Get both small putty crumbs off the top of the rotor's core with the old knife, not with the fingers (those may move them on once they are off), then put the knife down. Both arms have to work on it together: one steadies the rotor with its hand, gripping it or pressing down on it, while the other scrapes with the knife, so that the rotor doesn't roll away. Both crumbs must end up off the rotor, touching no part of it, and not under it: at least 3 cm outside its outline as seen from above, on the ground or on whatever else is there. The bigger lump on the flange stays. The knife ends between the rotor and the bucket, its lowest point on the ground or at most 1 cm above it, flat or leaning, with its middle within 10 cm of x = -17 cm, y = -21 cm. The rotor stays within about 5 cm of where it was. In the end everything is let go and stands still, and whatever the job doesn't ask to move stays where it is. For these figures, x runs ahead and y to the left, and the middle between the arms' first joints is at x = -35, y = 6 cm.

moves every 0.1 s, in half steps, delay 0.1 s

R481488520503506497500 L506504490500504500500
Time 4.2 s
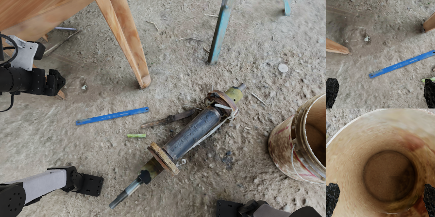C571 R613634283506589546598502483094 L410633321509589545598499482094

R463474539508510497500 L514508482500506500500
R453466548511514494500 L516512476502508501500
R444462547512518492500 L525506465506512500500
R443460544512524492500 L529502460511516500500
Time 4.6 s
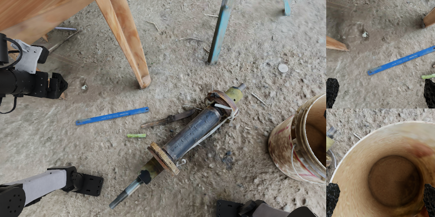C571 R607632289507588547598502482094 L411636319509591541598498481094

R441464545512526492500 L534500460513518499500
R466472530509524493500 L526498474512514498500
R467480528509526493500 L527500476512516498500
R462482530507528492500 L529504475510516497500
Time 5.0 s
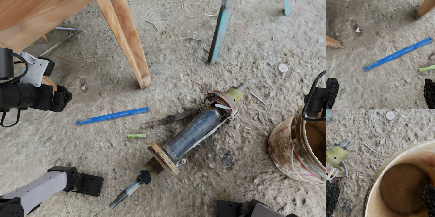C571 R596629297510586549598501478094 L414638312512590542597499475094

R444482538509526493500 L537508468510520497500
R461480527509524493500 L530500473510516497500
R467486523509526493500 L529498475512516496500
R460494525509528493500 L530502473510516496500
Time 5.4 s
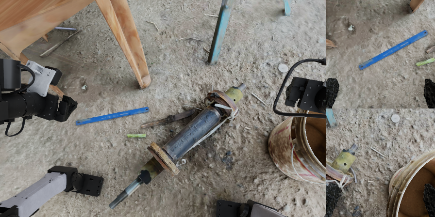C571 R586629303513586549597499475094 L418641307514590542595499469094

R443500533509526493500 L536508465510518496500
R462496525509524495500 L530502473510514496500
R469500524510526496500 L529502475510514496500
R465512527509528495500 L529504475509512495500
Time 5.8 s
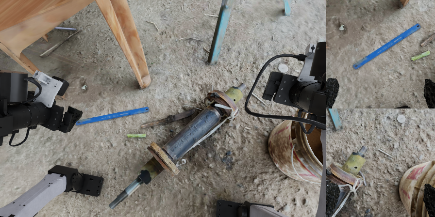C571 R575631307518585549595498468094 L422643301518589542592500460094

R447524535506526496500 L532510468509514495500
R462518530506522496500 L523504475509508495500
R468522530506526496500 L522502477509506495500
R463528528506526496500 L523504475508506497500
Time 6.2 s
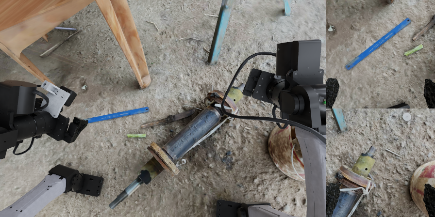C571 R565634310521585548593498463094 L426645296523588542588499453094

R449536531506526496500 L530510469508510497500
R462530525506522496500 L520506478508506497500
R466530525506524496460 L517504479510504496500
R462532524508524497460 L520506478510504496500
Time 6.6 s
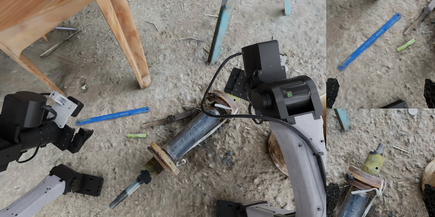C571 R556640313524585546590498457085 L431648290527588540584499446094

R451540525506524496476 L527510470509508495500
R461534521506520496500 L518504482509502495500
R464536520506522496500 L518504483509500495500
R463538517507524494500 L520506482509502495500
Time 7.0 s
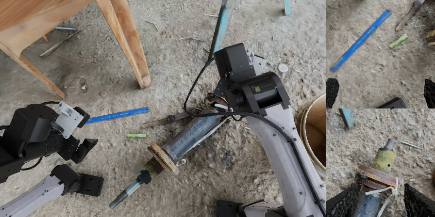C571 R547646316525586545588499453052 L434650285530587539580500440094

R449546518507524494500 L527510472509506493500
R461538517505520493500 L518504483507500492500
R466540514507522494500 L517502485507498492500
R462538513507522494500 L519504484507498492500
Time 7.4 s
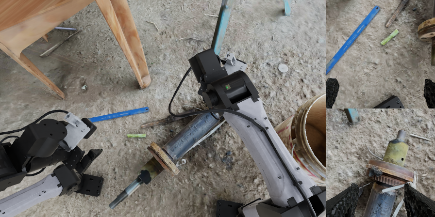C571 R537653318528586543585499447052 L438652279533587538575500434094

R452546513507522494500 L527508472509504493500
R461538512505518493500 L519506484507500492500
R462536513507520494500 L518504488508496490500
R458530513510522496500 L520504487508494490500
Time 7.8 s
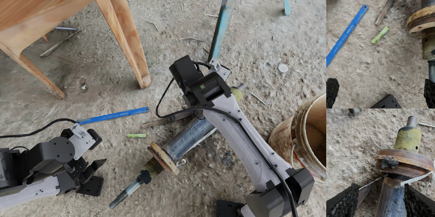C571 R529661318531586540582498442052 L441654273536586536569501428094

R447534513510522496500 L528508475508502490500
R456522512510518496500 L521504485506498490500
R459524509509520493500 L519504490506494490500
R458526507511522494500 L523504486506496490500
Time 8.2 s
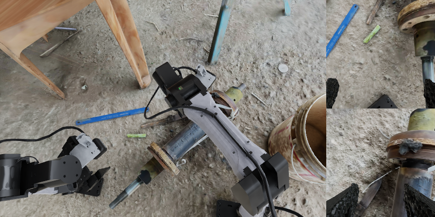C571 R520669319533586538577498437052 L445657269539585535566501424094

R448536505509522493500 L532508474506504490500
R465530496506516491500 L526506485506500491500
R469532492505518489500 L517502500506492491500
R470532488505520489500 L509496510506490491500
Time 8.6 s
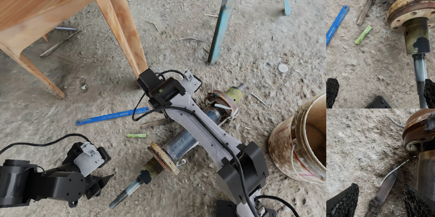C571 R510676320534586538573501432052 L447659264542585533561501421094

R458540487503522486500 L507496509505492493500
R472534484502518486500 L508496507505494493500
R477538476500518485500 L506496507504494495500
R483538472500522485500 L504496506504496495500
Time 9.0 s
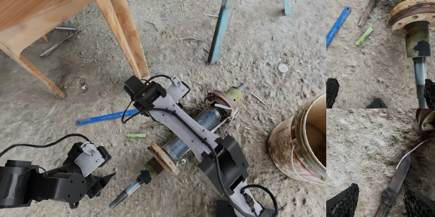C571 R500684318536586536568502427052 L448659265542583536564501423094

R477540471502522486500 L502498505
R482536471500518483500
R492532467499516482500
R501522470500516483500
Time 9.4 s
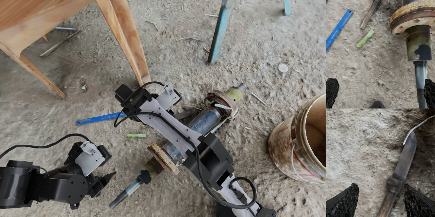C571 R493692315539586533562502421052 L449659265543582538565501424094

R509518473500514485500
R511518474498512484500
R512516477498510484500
R512514477498508484500
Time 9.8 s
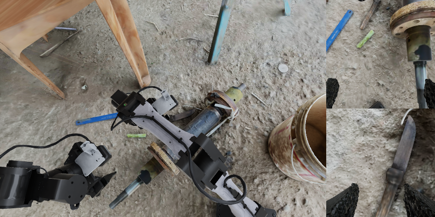C571 R491695313541585532557503418052 L449659265543582538565501424094

R512512477496508483500
R512510477496506483500
R512512477496506483500
R515510478494506483500
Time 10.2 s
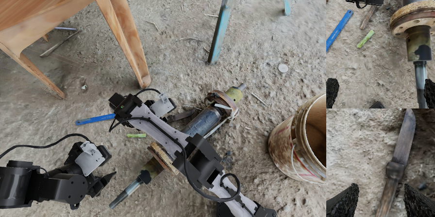C571 R489698312542585531554504416052 L449659265543582538565501424094

R516506481494504483500
R519502484495502485500
R522498483493502484500
R522498483493500484500
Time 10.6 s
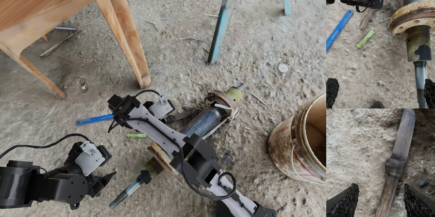C571 R488699311543585530553504415052 L449659265543582538565501424094

R522498483493500484500
R519498484495500485500
R518498488496500488500
R514496493498500488500
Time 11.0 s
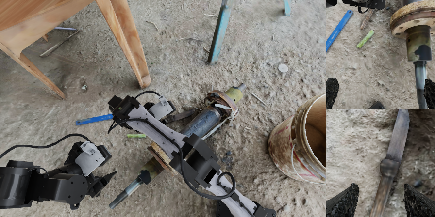C571 R490699309546584528552500415052 L449659265543582538565501424094

R511496500500500494500
R507496503
R504498502
hold
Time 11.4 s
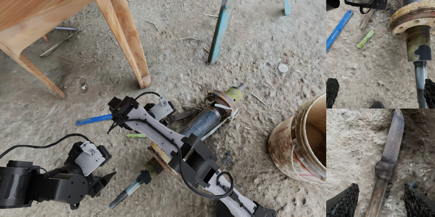C571 R491699309549583528552498415052 L449659265543582538565501424094

hold
hold
R488524504495508507500
R475548509492514514500
R475560509493514512500
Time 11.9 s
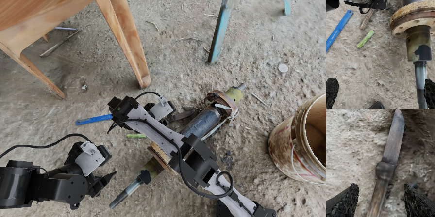C571 R490699310549583528552499414052 L449659265543582538565501424094

R484566498491510511500
R491550494492508510500
R490538498495506511500
R488532502497506512500
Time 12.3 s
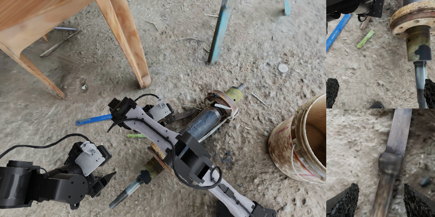C571 R489706310549583525549497413052 L449659265543582538565501424094

R490532503496504509500
R490528503496504509500
R491526501496504509500
R491524501496504509500
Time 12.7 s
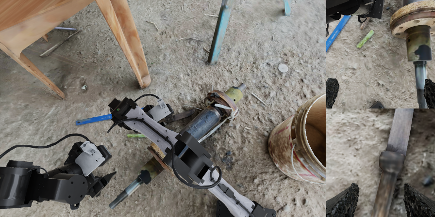C571 R489707310549584525549497413052 L449659265543582538565501424094

R491524501496504509500
R493520501497504507500
R497516501496502505500
R497516501496502505500
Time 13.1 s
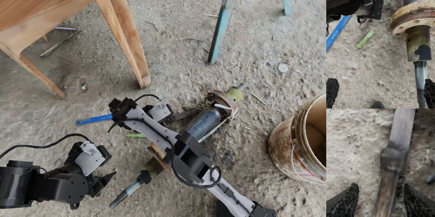C571 R488708310547585524548498412052 L449659265543582538565501424094

R497516501496502505500
R497514501
R497514501
R497514503498502504491
R497514503498502504491
R500514500497500503495
R502514496
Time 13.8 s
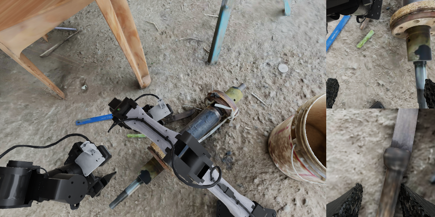C571 R487708310547585525548500412044 L449659265543582538565501424094

R502514496
R502514496
R502514496495500502460
R502514496495500502460
R500514494493500501479
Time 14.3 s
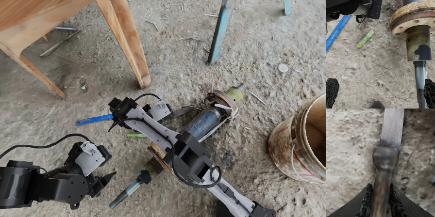C571 R487708311547585526548501412020 L449659265543582538565501424094

R501514492493500501483
R501512492493500501483
R501514492493500501483
R501514492493500501490
R501514492493500501490
R501500492493500501490
R501488492493500501490
R505468509495494502490
R508448523494488504490
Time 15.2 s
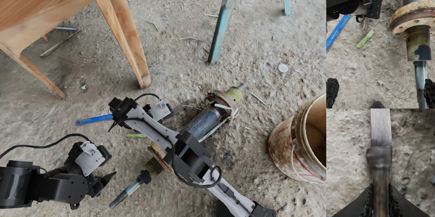C571 R487708311546585526548500412018 L449659265543582538565501424094

R521416534498476506490
R531384541501468507490
R523386533508472507490
R502392527511478509490
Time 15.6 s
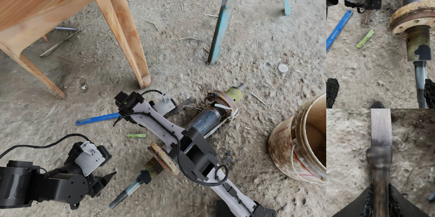C571 R491708313545587522553494415018 L449659265543582538565501424094

R487412516514484508490
R486432507511488505490
R487436506512490503490
R490436504512492503490
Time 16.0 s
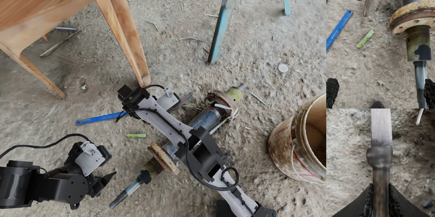C571 R493702316541588524557496418018 L449659265543582538565501424094

R490436504514492503490
R493442506512494503490
R500458506511498500490
R506486507506500496490
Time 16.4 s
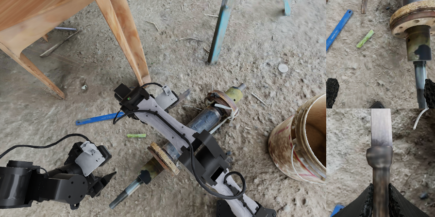C571 R491695316537588529560501420018 L449659265543582538565501424094

R507504503
R506508502
R504508500
R503510499
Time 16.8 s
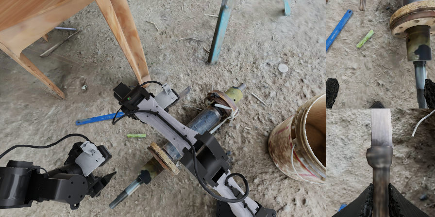C571 R492693317538587532561503420018 L449659265543582538565501424094

R503510499
R500510500
R500510500
R501512498
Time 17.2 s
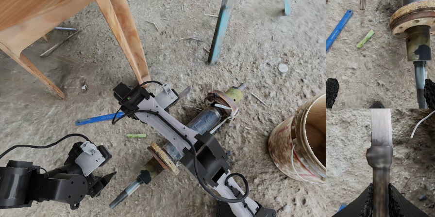C571 R492692317538587532561503420018 L449659265543582538565501424094

R503516499
R503516497
R503514499
R501508498
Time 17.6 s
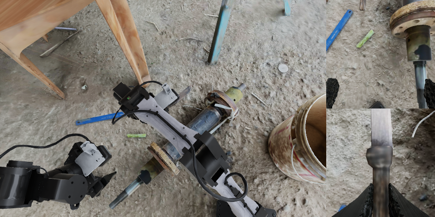C571 R492693317538587532561502420018 L449659265543582538565501424094

R501504498
hold
hold
R514474497504492502490 L517504490
R526448495508482501490 L534508479502498496500
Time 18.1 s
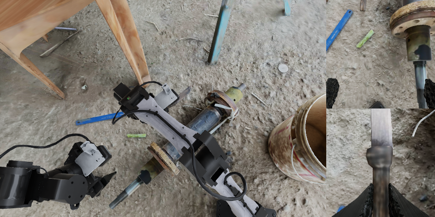C571 R492694317539587531561502420018 L449659265543582538565501424094

R529428497514478503490 L540510475502496494500
R521388506525472512490 L558518478506490491500
R521370513532468517490 L572522482507486488500
R523378512531468515490 L579522480509484484500
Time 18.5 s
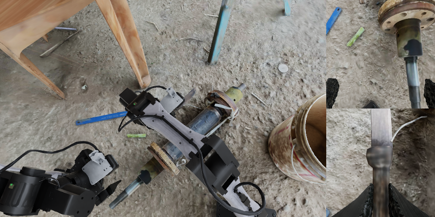C571 R498691312539586533568498426018 L454662259542583535561502421094

R530386506532466513490 L584528484508484481500
R537388500532464513490 L585532487508486480500
R540390497532466513490 L579532491506486479500
R538386487533466515490 L572536497506490479500
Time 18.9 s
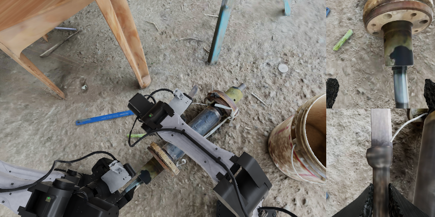C571 R504682307529586543579504439018 L463670255541583539563506423094

R538390476533466515490 L566542501504490480500
R539398473532468513490 L558542506504492484500
R537408463532468513490 L553538513504492484500
R535418456532470513490 L548536520504494484500
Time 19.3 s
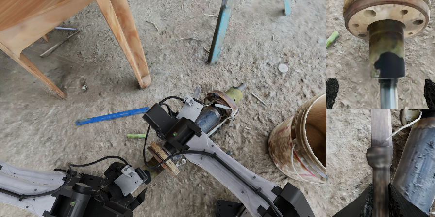C571 R509675299515585550588511454018 L470679254542581540564504423094

R536426448531470515490 L543538526503494486500
R534434453531474515490 L538534524505496489500
R524444467527478518490 L536526519504498491500
R509472473520480515490 L532518513504498491500
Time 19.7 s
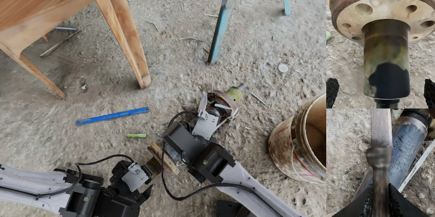C571 R518670288506583556593515466018 L473687256543580541566503425094

R497490481514480514490 L528514511503498493500
R489490485511482515490 L523512512503498493500
R483480489512484518490 L521512513502496494500
R476476497513486520490 L516508513502496494500
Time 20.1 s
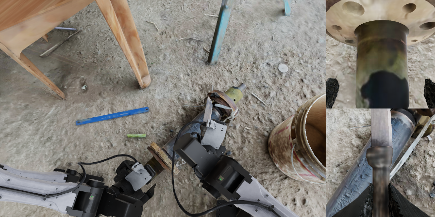C571 R523672283505582557595514471018 L475689257545579541565502424094

R471476501511486520490 L515510510
R471478508511488520490 L514512512
R468476509511490520490 L514516514
R468476509511490520490 L514518514
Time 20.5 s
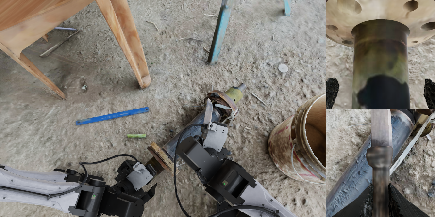C571 R524672281503582558596514474018 L476691257546579542566502425094

R470474510511492520490 L514518512
R470474510511492520490 L515512510502498496484
R473476508510492519490 L513506510502498496484
R477482508507494514490 L513500510502498496491
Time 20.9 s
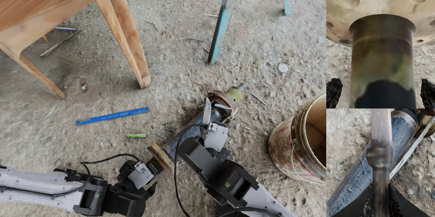C571 R523671282499580559595519476018 L476694258545579542566502425083

R484490507505496509490 L511502509
R490496504 L510502508
R495500502 L510502508
L506502507501498498467
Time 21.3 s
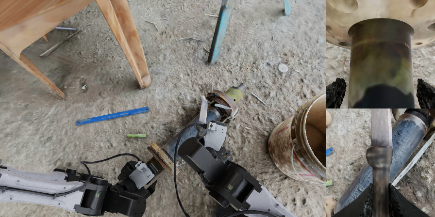C571 R520669282494579561595524479018 L477694258546578542566502425079

L505500504501498498467
L503498503500500500483
L501500503500498500488
L501500503500498500488
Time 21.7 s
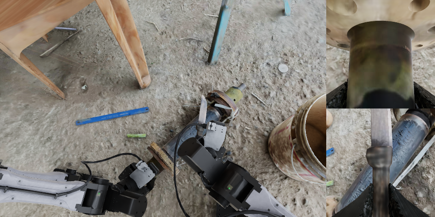C571 R520669282493578562595524479018 L478694258546578542566501425058

L501498503500498500488
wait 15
R498504499496504505490
R494508500493506512490
R486516498487508521490
R480524496484510530490
R473528498483512536490
R468528500483512541490
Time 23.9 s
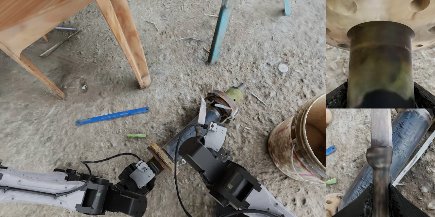C571 R519672281490581558592530475018 L478694258546578542566501425058

R462522502485510543490
R462518504486510546490
R468510504491508537490
R474502505495504528490
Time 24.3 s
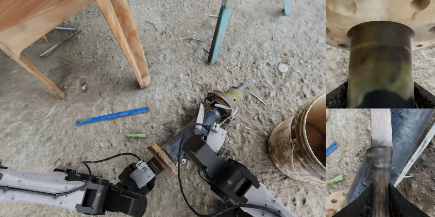C571 R516677280481583552585541466018 L478694258546578542566501425058

R481496505501502520490
R487492506502500516490
R491494505501500513490
R494494504502500512490
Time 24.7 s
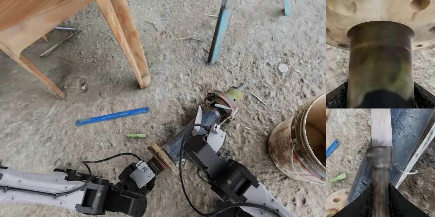C571 R515679280477583551582545464018 L478694258546578542566501425058

R494498504502500512490
R497500503501500509490
R497508503499500508490
R497516501499500508490
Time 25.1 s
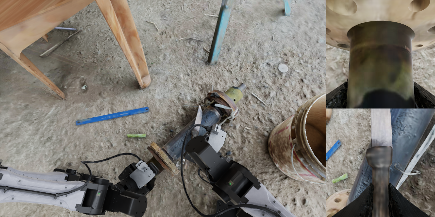C571 R515679280475582552581547465018 L478694258546578542566501425058

R498520499498500506490
R499524497496500505490
R503522493495500502490
R508520490493500501490
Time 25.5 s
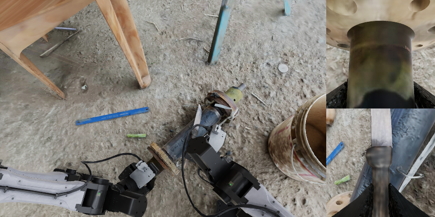C571 R515680281474580554580550466018 L478694258546578542566501425058

R514518486491498501490
R518518483489498500490
R521520480490498498490
R522522479490500498490
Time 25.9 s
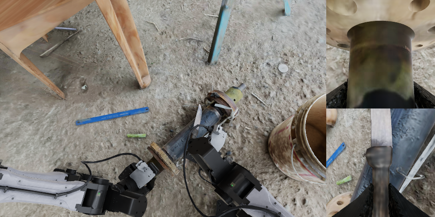C571 R515680281472578555579552467018 L478694258546578542566501425058

R524524479488500497490
R524526477488500497490
R526528478489500495490
R527530476487498495490
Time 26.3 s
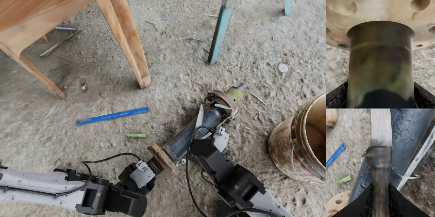C571 R517680281471577556578553467018 L478694258546578542566501425058

R528532475487500495490
R530534473484500496490
R531538472484500496490
R534538470483500495490
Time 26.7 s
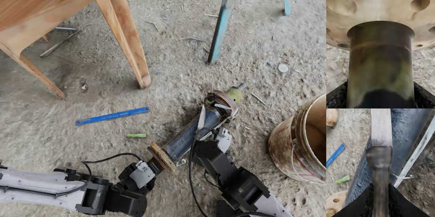C571 R518680280470576557578554469018 L478694258546578542566501425058

R534542469483500493490
R535544467481502492490
R530510469481502492490
R527474472481502492490
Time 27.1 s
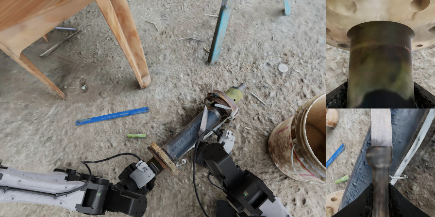C571 R521680279469575558578555470018 L478694258546578542566501425058

R509472463494496500490
R488476456510488508490
R471488454526482517490
R470504462530484516490
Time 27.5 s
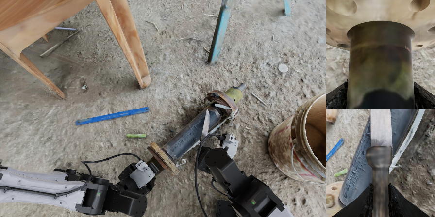C571 R522678273467576556579555473018 L478694258546578542566501425058

R477500487525494512490
R479492504524500514490
R480486513524502516490
R483494510520502515490
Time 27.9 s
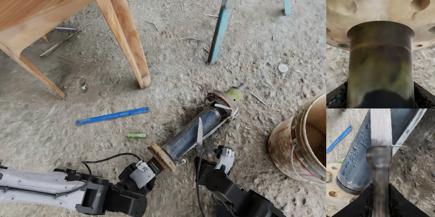C571 R519682266459569560579559486018 L478694258546578542566501425058

R485492511518502514490
R483488510516500515490
R484490508516500515490
R483492506514498514490
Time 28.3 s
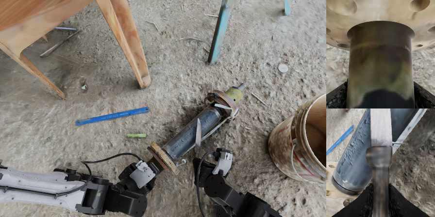C571 R518684266458565563578561490018 L478694258546578542566501425058

R481494503513498512490
R483488506511500511490
R484484507507500509490
R488484508505500509490
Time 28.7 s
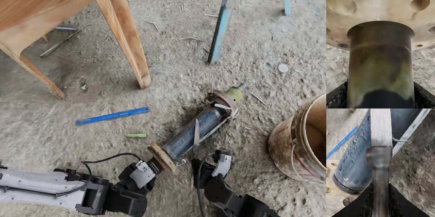C571 R517685266455560566577564494018 L478694258546578542566501425058

R490484509505502509490
R491484507505502509490
R491484507505502509490
R493486508503502508490
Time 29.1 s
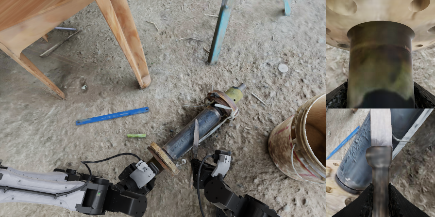C571 R516685266454559566576565495018 L478694258546578542566501425058

R495490507502502505490
R498494504
hold
hold
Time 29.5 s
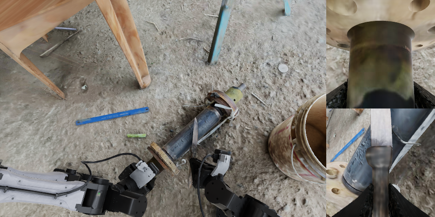C571 R515683266452557567574567495018 L478694258546578542566501425058

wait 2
R498510504503500499490
R495520507
R495526507
R495524507
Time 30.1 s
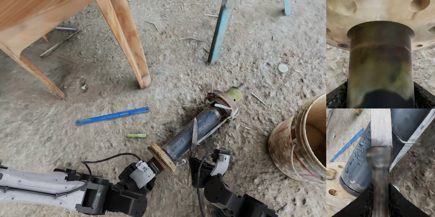C571 R515685267453556568574567495018 L478694258546578542566501425058

R496520505
R499522502
R504522500
R510522496496496494490
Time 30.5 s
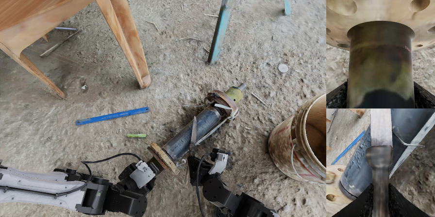C571 R514686269452554570572569496018 L478694258546578542566501425058

R514524493496496494490
R515524491496494494490
R515528489494494493490
R518530488492494493490
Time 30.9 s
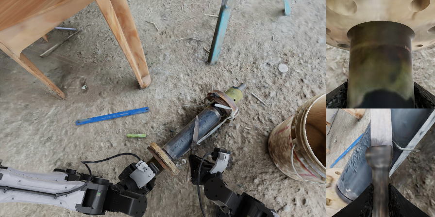C571 R515686270454553571572569496018 L478694258546578542566501425058

R516530487492492493490
R517530485492490493490
R517534485490490492490
R516534483490490492490
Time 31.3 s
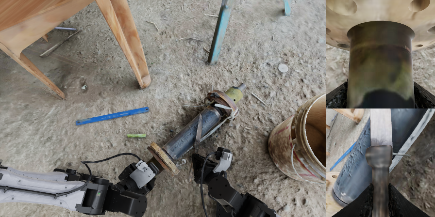C571 R518687271454552572571570495018 L478694258546578542566501425058

R514534482491490490490
R516534483491490490490
R519538484491490490490
R522538483491490490490
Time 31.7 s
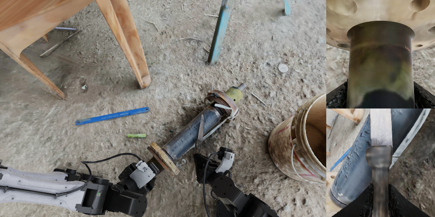C571 R520688271454551572571570496018 L478694258546578542566501425058

R518540482490488492490
R516540481489488491490
R516514472489488491490
R516488461489486491490
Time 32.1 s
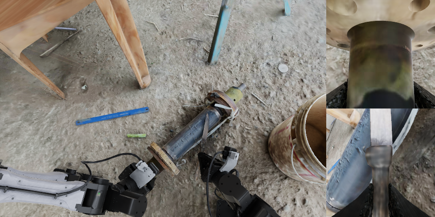C571 R524689272455551573571570495018 L478694258546578542566501425058

R518480471487498484490
R522472489488512476490
R527478507487524469490
R535482514488534467490
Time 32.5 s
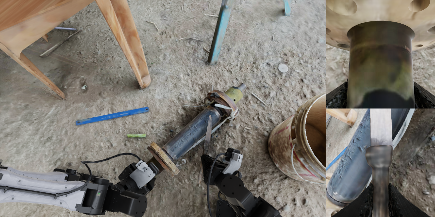C571 R525686269459557572576565492018 L478694258546578542566501425058

R543476522489540468490
R544468524493542469490
R536474517496532479490
R529484508497520486490
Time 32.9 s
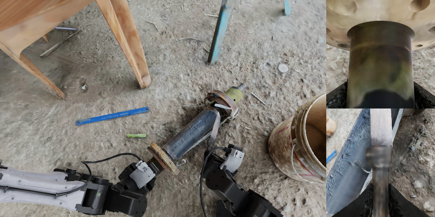C571 R529683273481566573582551475018 L478694258546578542566501425058

R523492496499510493490
R517492494499506493490
R513490494498504495490
R510492496498502495490
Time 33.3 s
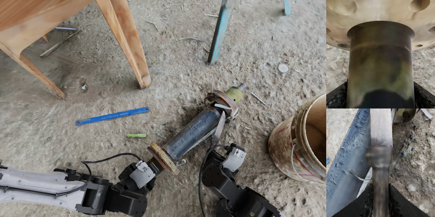C571 R531683274488567573582548470018 L478694258546578542566501425058

R506492496
R505496498
R503498497
hold
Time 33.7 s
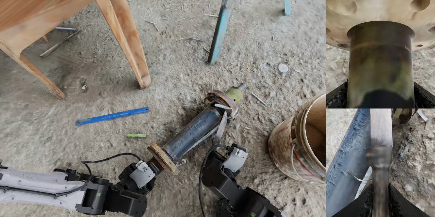C571 R532683273489568573583546469018 L478694258546578542566501425058

hold
hold
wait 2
R493510475490494503490
R490520451480488502490
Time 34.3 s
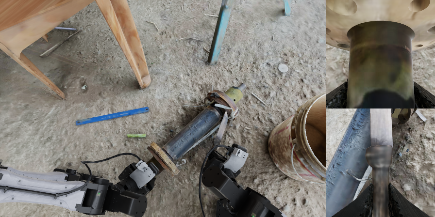C571 R532683273489568572583546469018 L478694258546578542566501425058

R485534429466484504490
R486550417457482504490
R486564417448482505490
R486572417446480506490
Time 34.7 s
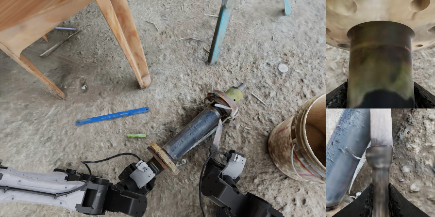C571 R530684266483573566584545471018 L478694258546578542566501425058

R478574443453484505490
R468578463460486503490
R461568491471490501490
R448552511483492506490
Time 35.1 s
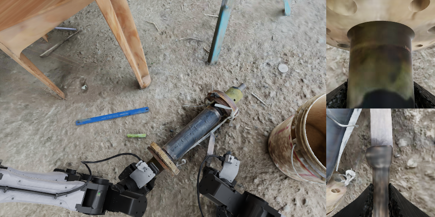C571 R527692259478585548586540468018 L478694258546578542566501425058

R450534523491492511490
R456526528497492512490
R470526520497492512490
R480530511496492509490
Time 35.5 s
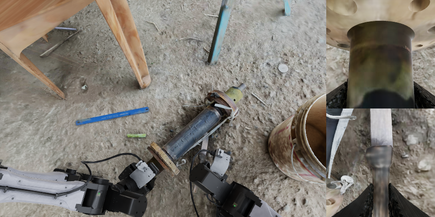C571 R522697262478587544586538467018 L478694258546578542566501425058

R490536504495492507490
R494540500496490505490
R502546496495492502490
R506550496493494501490
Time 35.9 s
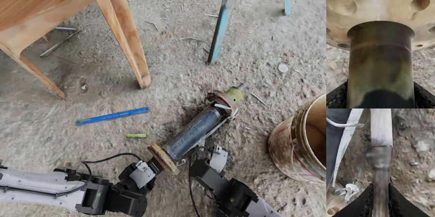C571 R521698265476586545585541468018 L478694258546578542566501425058

R510550491489496500490
R510546487489496500490
R509538482491494501490
R511532483492494503490
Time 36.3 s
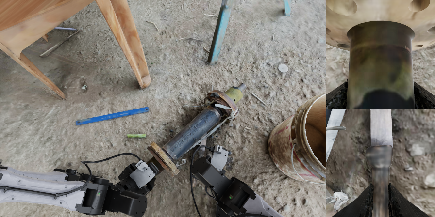C571 R522702266477587544586539467018 L478694258546578542566501425058

R518530483492494503490
R521524485493494506490
R519522486494502509490
R514524486494508509490
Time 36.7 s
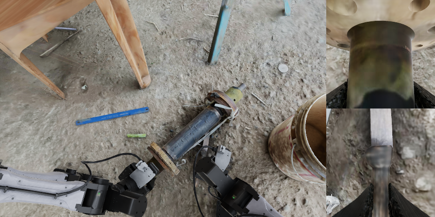C571 R525703266477586545585540465018 L478694258546578542566501425058

R512528486494516509490
R513528488494522509490
R516526493496528509490
R519526495497532507490
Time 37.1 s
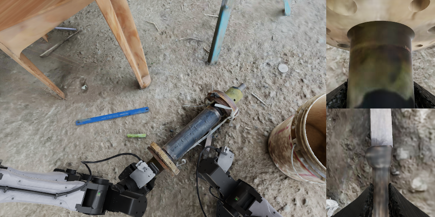C571 R526704266477586547581543460018 L478694258546578542566501425058

R521526496498534506490
R524526495498534506490
R526528495498536506490
R526528495500536504490
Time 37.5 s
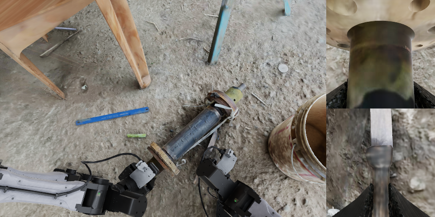C571 R527704267481584551572547449018 L478694258546578542566501425058

R526530493500536504490
R528530494498536504490
R530528495499536502490
R530528495501536503490
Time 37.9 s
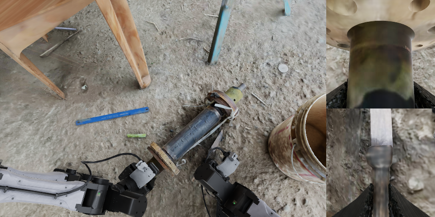C571 R529703268486582556561551440018 L478694258546578542566501425058

R533530492499536502490
R538530492498538499490
R538506487495530496490
R536480485494522493490
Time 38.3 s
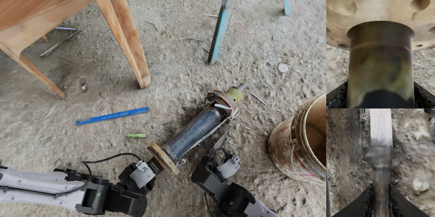C571 R529703269490579561550557434018 L478694258546578542566501425058

R562474475485514479490
R581470470479508466490
R579490470480504464490
R589502463475500455490
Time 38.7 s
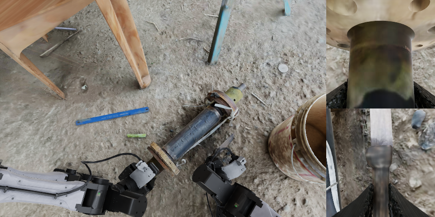C571 R533696268498581559547553429018 L478694258546578542566501425058

R587506460476496453490
R583496467477496456490
R565498472482496465490
R558500474483496467490
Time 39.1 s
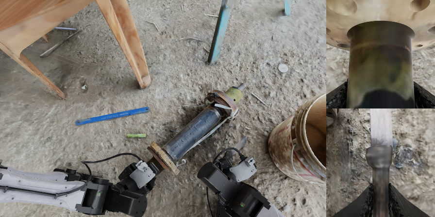C571 R542694265510584553553540426018 L478694258546578542566501425058

R554502474484496470490
R552500478487496473490
R547500480489496474490
R542500481488496476490
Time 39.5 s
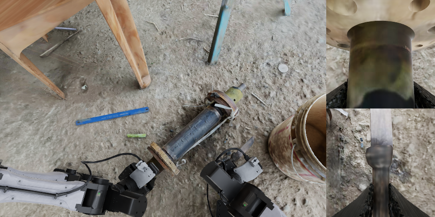C571 R547693264517585550558532425018 L478694258546578542566501425058

R540500482488498476490
R540500482489498478490
R542500482489498478490
R537502483489498480490
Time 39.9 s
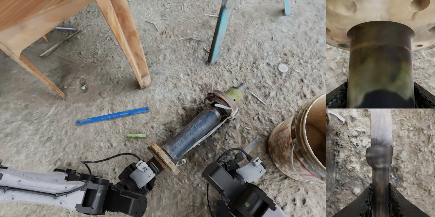C571 R550692263521585549560528425018 L478694258546578542566501425058

R530504484490500483490
R525504486491500485490
R522506487492500488490
R520506487492500488490
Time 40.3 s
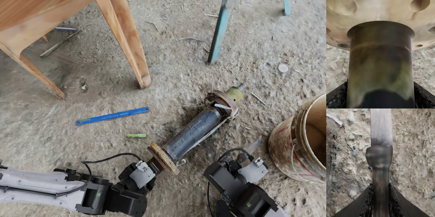C571 R552691262524584548562525425018 L478694258546578542566501425058

R520506487492500488490
R517506490493500491490
R514504493496500494490
R509504495
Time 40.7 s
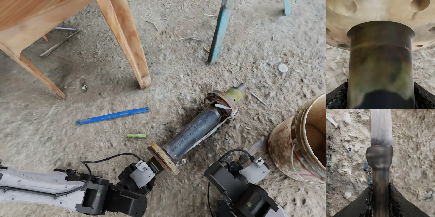C571 R554691261527585546562522425018 L478694258546578542566501425058

R503504497
R501504498
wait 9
R471502508500496506490
R442500515499492513490
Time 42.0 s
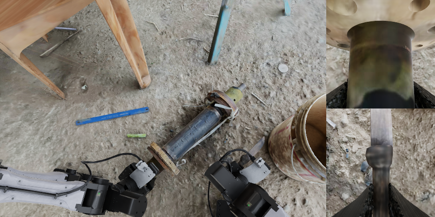C571 R554691261528585546563520425018 L478694258546578542566501425058

R442500515499494513490
R421494524502494522490
R402488529504492534490
R394488528502490538490
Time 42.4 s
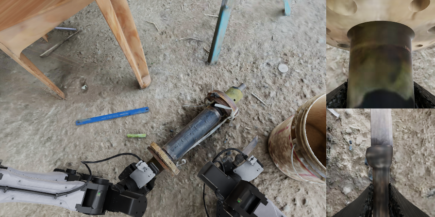C571 R549693262526585545566518427018 L478694258546578542566501425058

R384492524501486546490
R378494519500482552490
R394496515500484548490
R391500518504482549490
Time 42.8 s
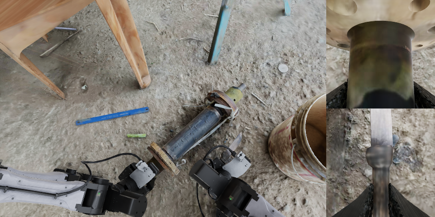C571 R538694264512588546568526431018 L478694258546578542566501425058

R386506521508482551490
R398510517506482543490
R427524505499484528490
R451530499496484516490
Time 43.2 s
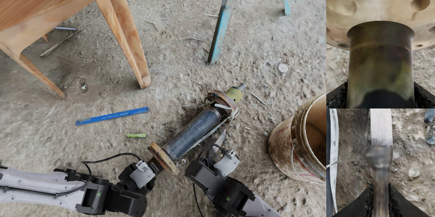C571 R527695267495587549566539436018 L478694258546578542566501425058

R469534496494486510490
R478532495494486509490
R474518505499490513490
R471510514502490516490
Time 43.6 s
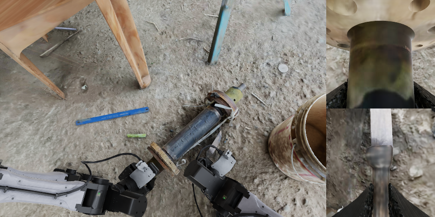C571 R526700266494588547569538438018 L478694258546578542566501425058

R480514513500496515490
R492522510497500512490
R496526500493498506490
R494526493491498505490
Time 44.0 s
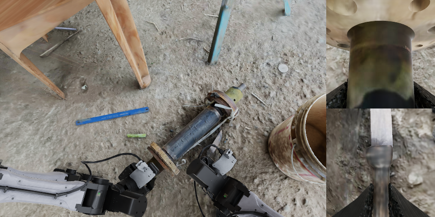C571 R527703267493588548568539438018 L478694258546578542566501425058

R490518492494496509490
R496518490494496509490
R503516486496496509490
R509516482495498511490
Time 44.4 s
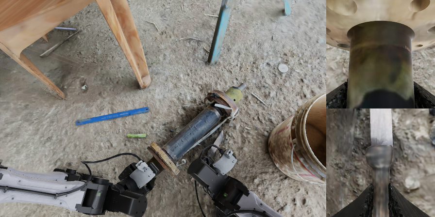C571 R529705267494588548568539438018 L478694258546578542566501425058

R509514482494502510490
R506512485494508510490
R503512486494512510490
R505512487494516510490
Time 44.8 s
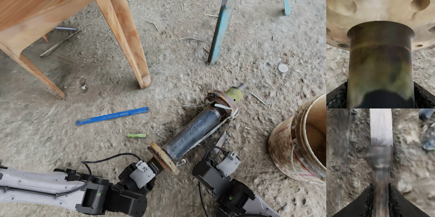C571 R531705267492586550567541438018 L478694258546578542566501425058

R508514486495518511490
R512516486496522509490
R514516486495520507490
R512516486493516506490
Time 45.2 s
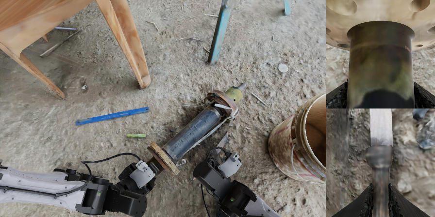C571 R532705267493585552561545434018 L478694258546578542566501425058

R508514486494512504490
R506514485492508503490
R504494484492506503490
R503474486492502503490
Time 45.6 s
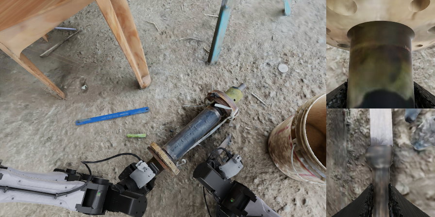C571 R532705267495585553557546432018 L478694258546578542566501425058

R501448487492500503490
R490424494494498504490
R510430496494500493490
R544452488493504480490
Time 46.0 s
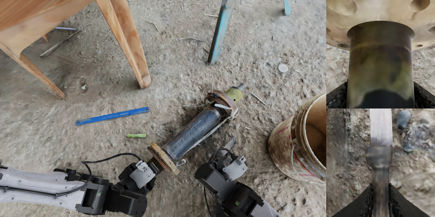C571 R534699265497586551557543430018 L478694258546578542566501425058

R545478486491504479490
R555482488493504474490
R550474494498502473490
R549470501502502475490
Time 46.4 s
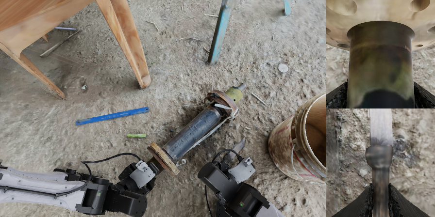C571 R541697262506588546558534426018 L478694258546578542566501425058

R533470505503500482490
R530472506502500484490
R526472506503498486490
R523474507503498486490
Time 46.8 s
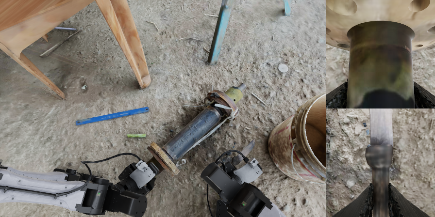C571 R548696260518588544560525424018 L478694258546578542566501425058

R519474508505498487490
R516476509503498488490
R516476509505498489490
R516474509504498491490
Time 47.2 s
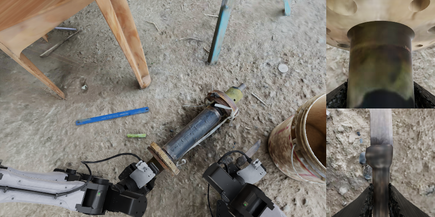C571 R552695260523587544561522424018 L478694258546578542566501425058

R516474509504498491490
R511476509503498493490
R504478510504498495490
R497478512
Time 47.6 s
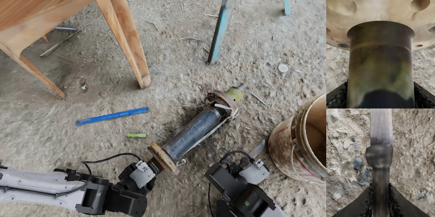C571 R555695259528586543562518424018 L478694258546578542566501425058

R495478511
R495478513
R495478513506498500490
R495482511
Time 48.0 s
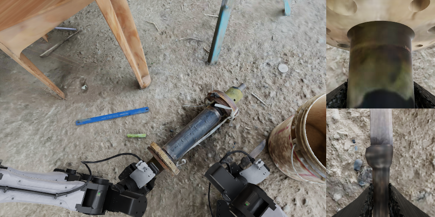C571 R555694260528585544562518424018 L478694258546578542566501425058

R498490506
hold
hold
hold
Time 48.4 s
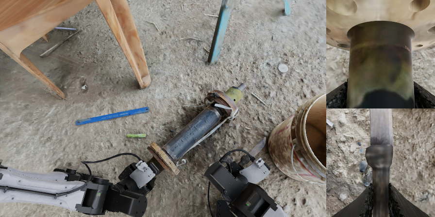C571 R555692261528585545562519424018 L478694258546578542566501425058

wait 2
R497512492494502500490
R494524483486506497490
R490540470479510494490
R486554460471514492490
R486558455470516494490
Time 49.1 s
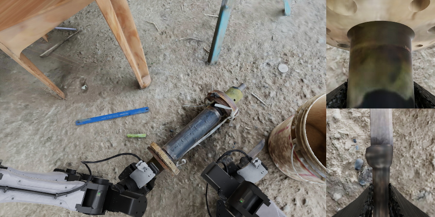C571 R554695259533586540563512423018 L478694258546578542566501425058

R485558453470520499490
R485558464479518504490
R486558475486514507490
R490552483494510510490 L501500503500500500537
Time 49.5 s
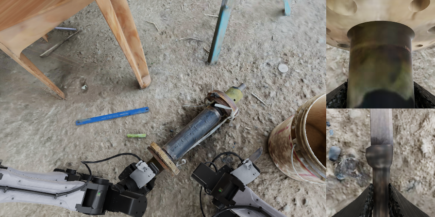C571 R553702255541587527559497419018 L478694258546578542566501425058

R497550481494508509490 L501498503500500500537
R500544478493506506490 L501500503500500500524
R500538478491506505490
R502532479491504505490 L500490496
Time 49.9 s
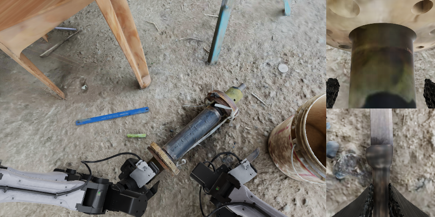C571 R552706255539588527558500418018 L478694259546578542566501425094

R505526478492506503490 L497480492
R507524477490504503514 L491456485
R508524475490504503509 L484432481
R508524475490504503516 L479412478
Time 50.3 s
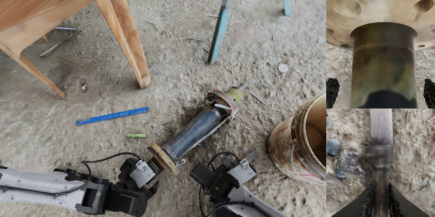C571 R551706256538588528558501418023 L477692258545578542566502425094

R506520479491504501507 L468408483
R502500486493504501500 L454414496503494503500
R499484491 L445418508504494506500
R500454494 L440420515507494505500
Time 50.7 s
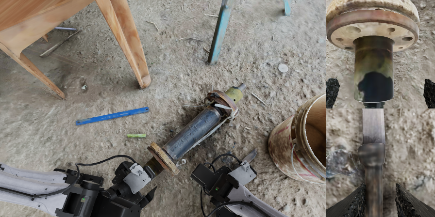C571 R552708254538589525556499417034 L476679255549578539565498424094

R500426494 L434422519507494505500
R495410513498500499531 L435432517507496505500
R498412525495500496531 L439442518507496505500
R503424529493500491517 L443452518507496505500
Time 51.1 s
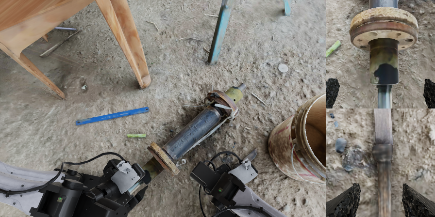C571 R550701255535590526556502417049 L471670255548578540566498425094

R507440525491496490500 L453460515507496505500
R509448515491494490530 L458462513507496503500
R511452509493494491529 L462462513506496500500
R508452507495494491515 L464464514504496500500
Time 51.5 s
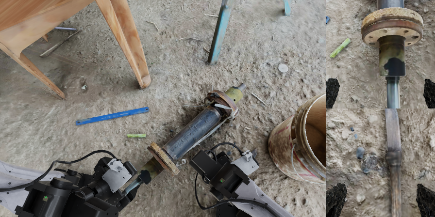C571 R548691260535590524554501416086 L465665257546579540566500425094

R508458507495494491500 L466464514505496498500
R510462506495496491500 L469468513505496498500
R511466505497496492500 L471470512504496500500
R511466505497496492500 L474472511
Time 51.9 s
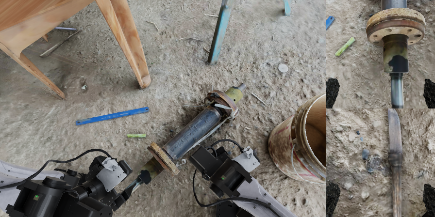C571 R547687262535590524555500417094 L463663257546579541566501425094

R509466506499496493500 L476470512
R508466507499498493500 L474472511505498498500
R509472506499498493500 L477474510505498498500
R511478505499498493500 L479476509503498497500
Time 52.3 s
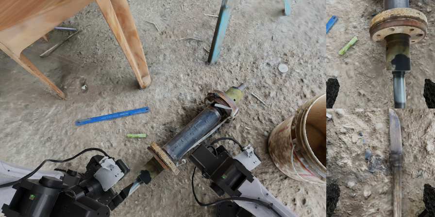C571 R547685262535591524556500417094 L461662258545579541566501425094

R512480503499498493500 L484478508504498495500
R512482503499498493500 L485478509504496495500
R510482502499498493500 L485478509504496495500
R509482504500498494500 L485480509505496498500
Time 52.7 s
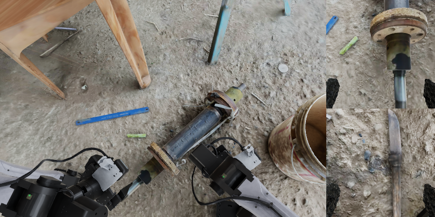C571 R547684262536590523555499417094 L461661258545579541566501425094

R509484504 L488482508
R509490504 L491488507
R507494503 L494496504
R504496502
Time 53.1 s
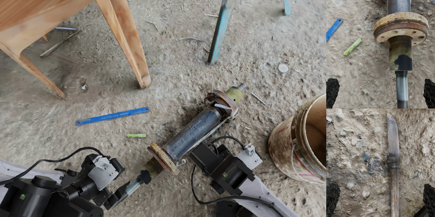C571 R548682262537590523556498417094 L459658259546578543567502426094

hold
hold
hold
hold
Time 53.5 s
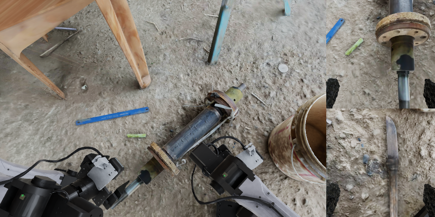C571 R549682262539589523556497417094 L459658259545578544567502426094

hold
hold
hold
hold
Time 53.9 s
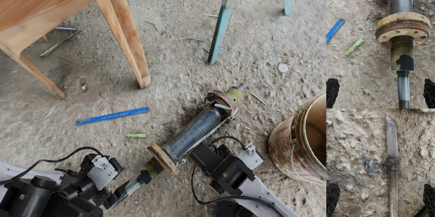C571 R549682262539589523556497417094 L459658259545578544567502426094

hold
hold
hold
hold
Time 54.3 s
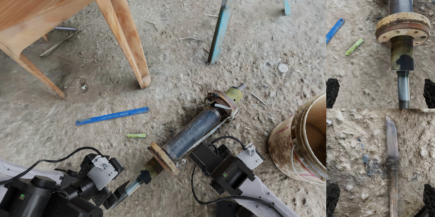C571 R549682262539589523556497417094 L459658259545578544567502426094

hold
hold
hold
hold
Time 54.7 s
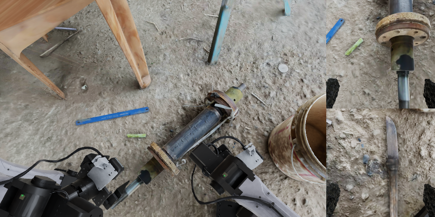C571 R549682262539589523556497417094 L459658259545578544567502426094

done
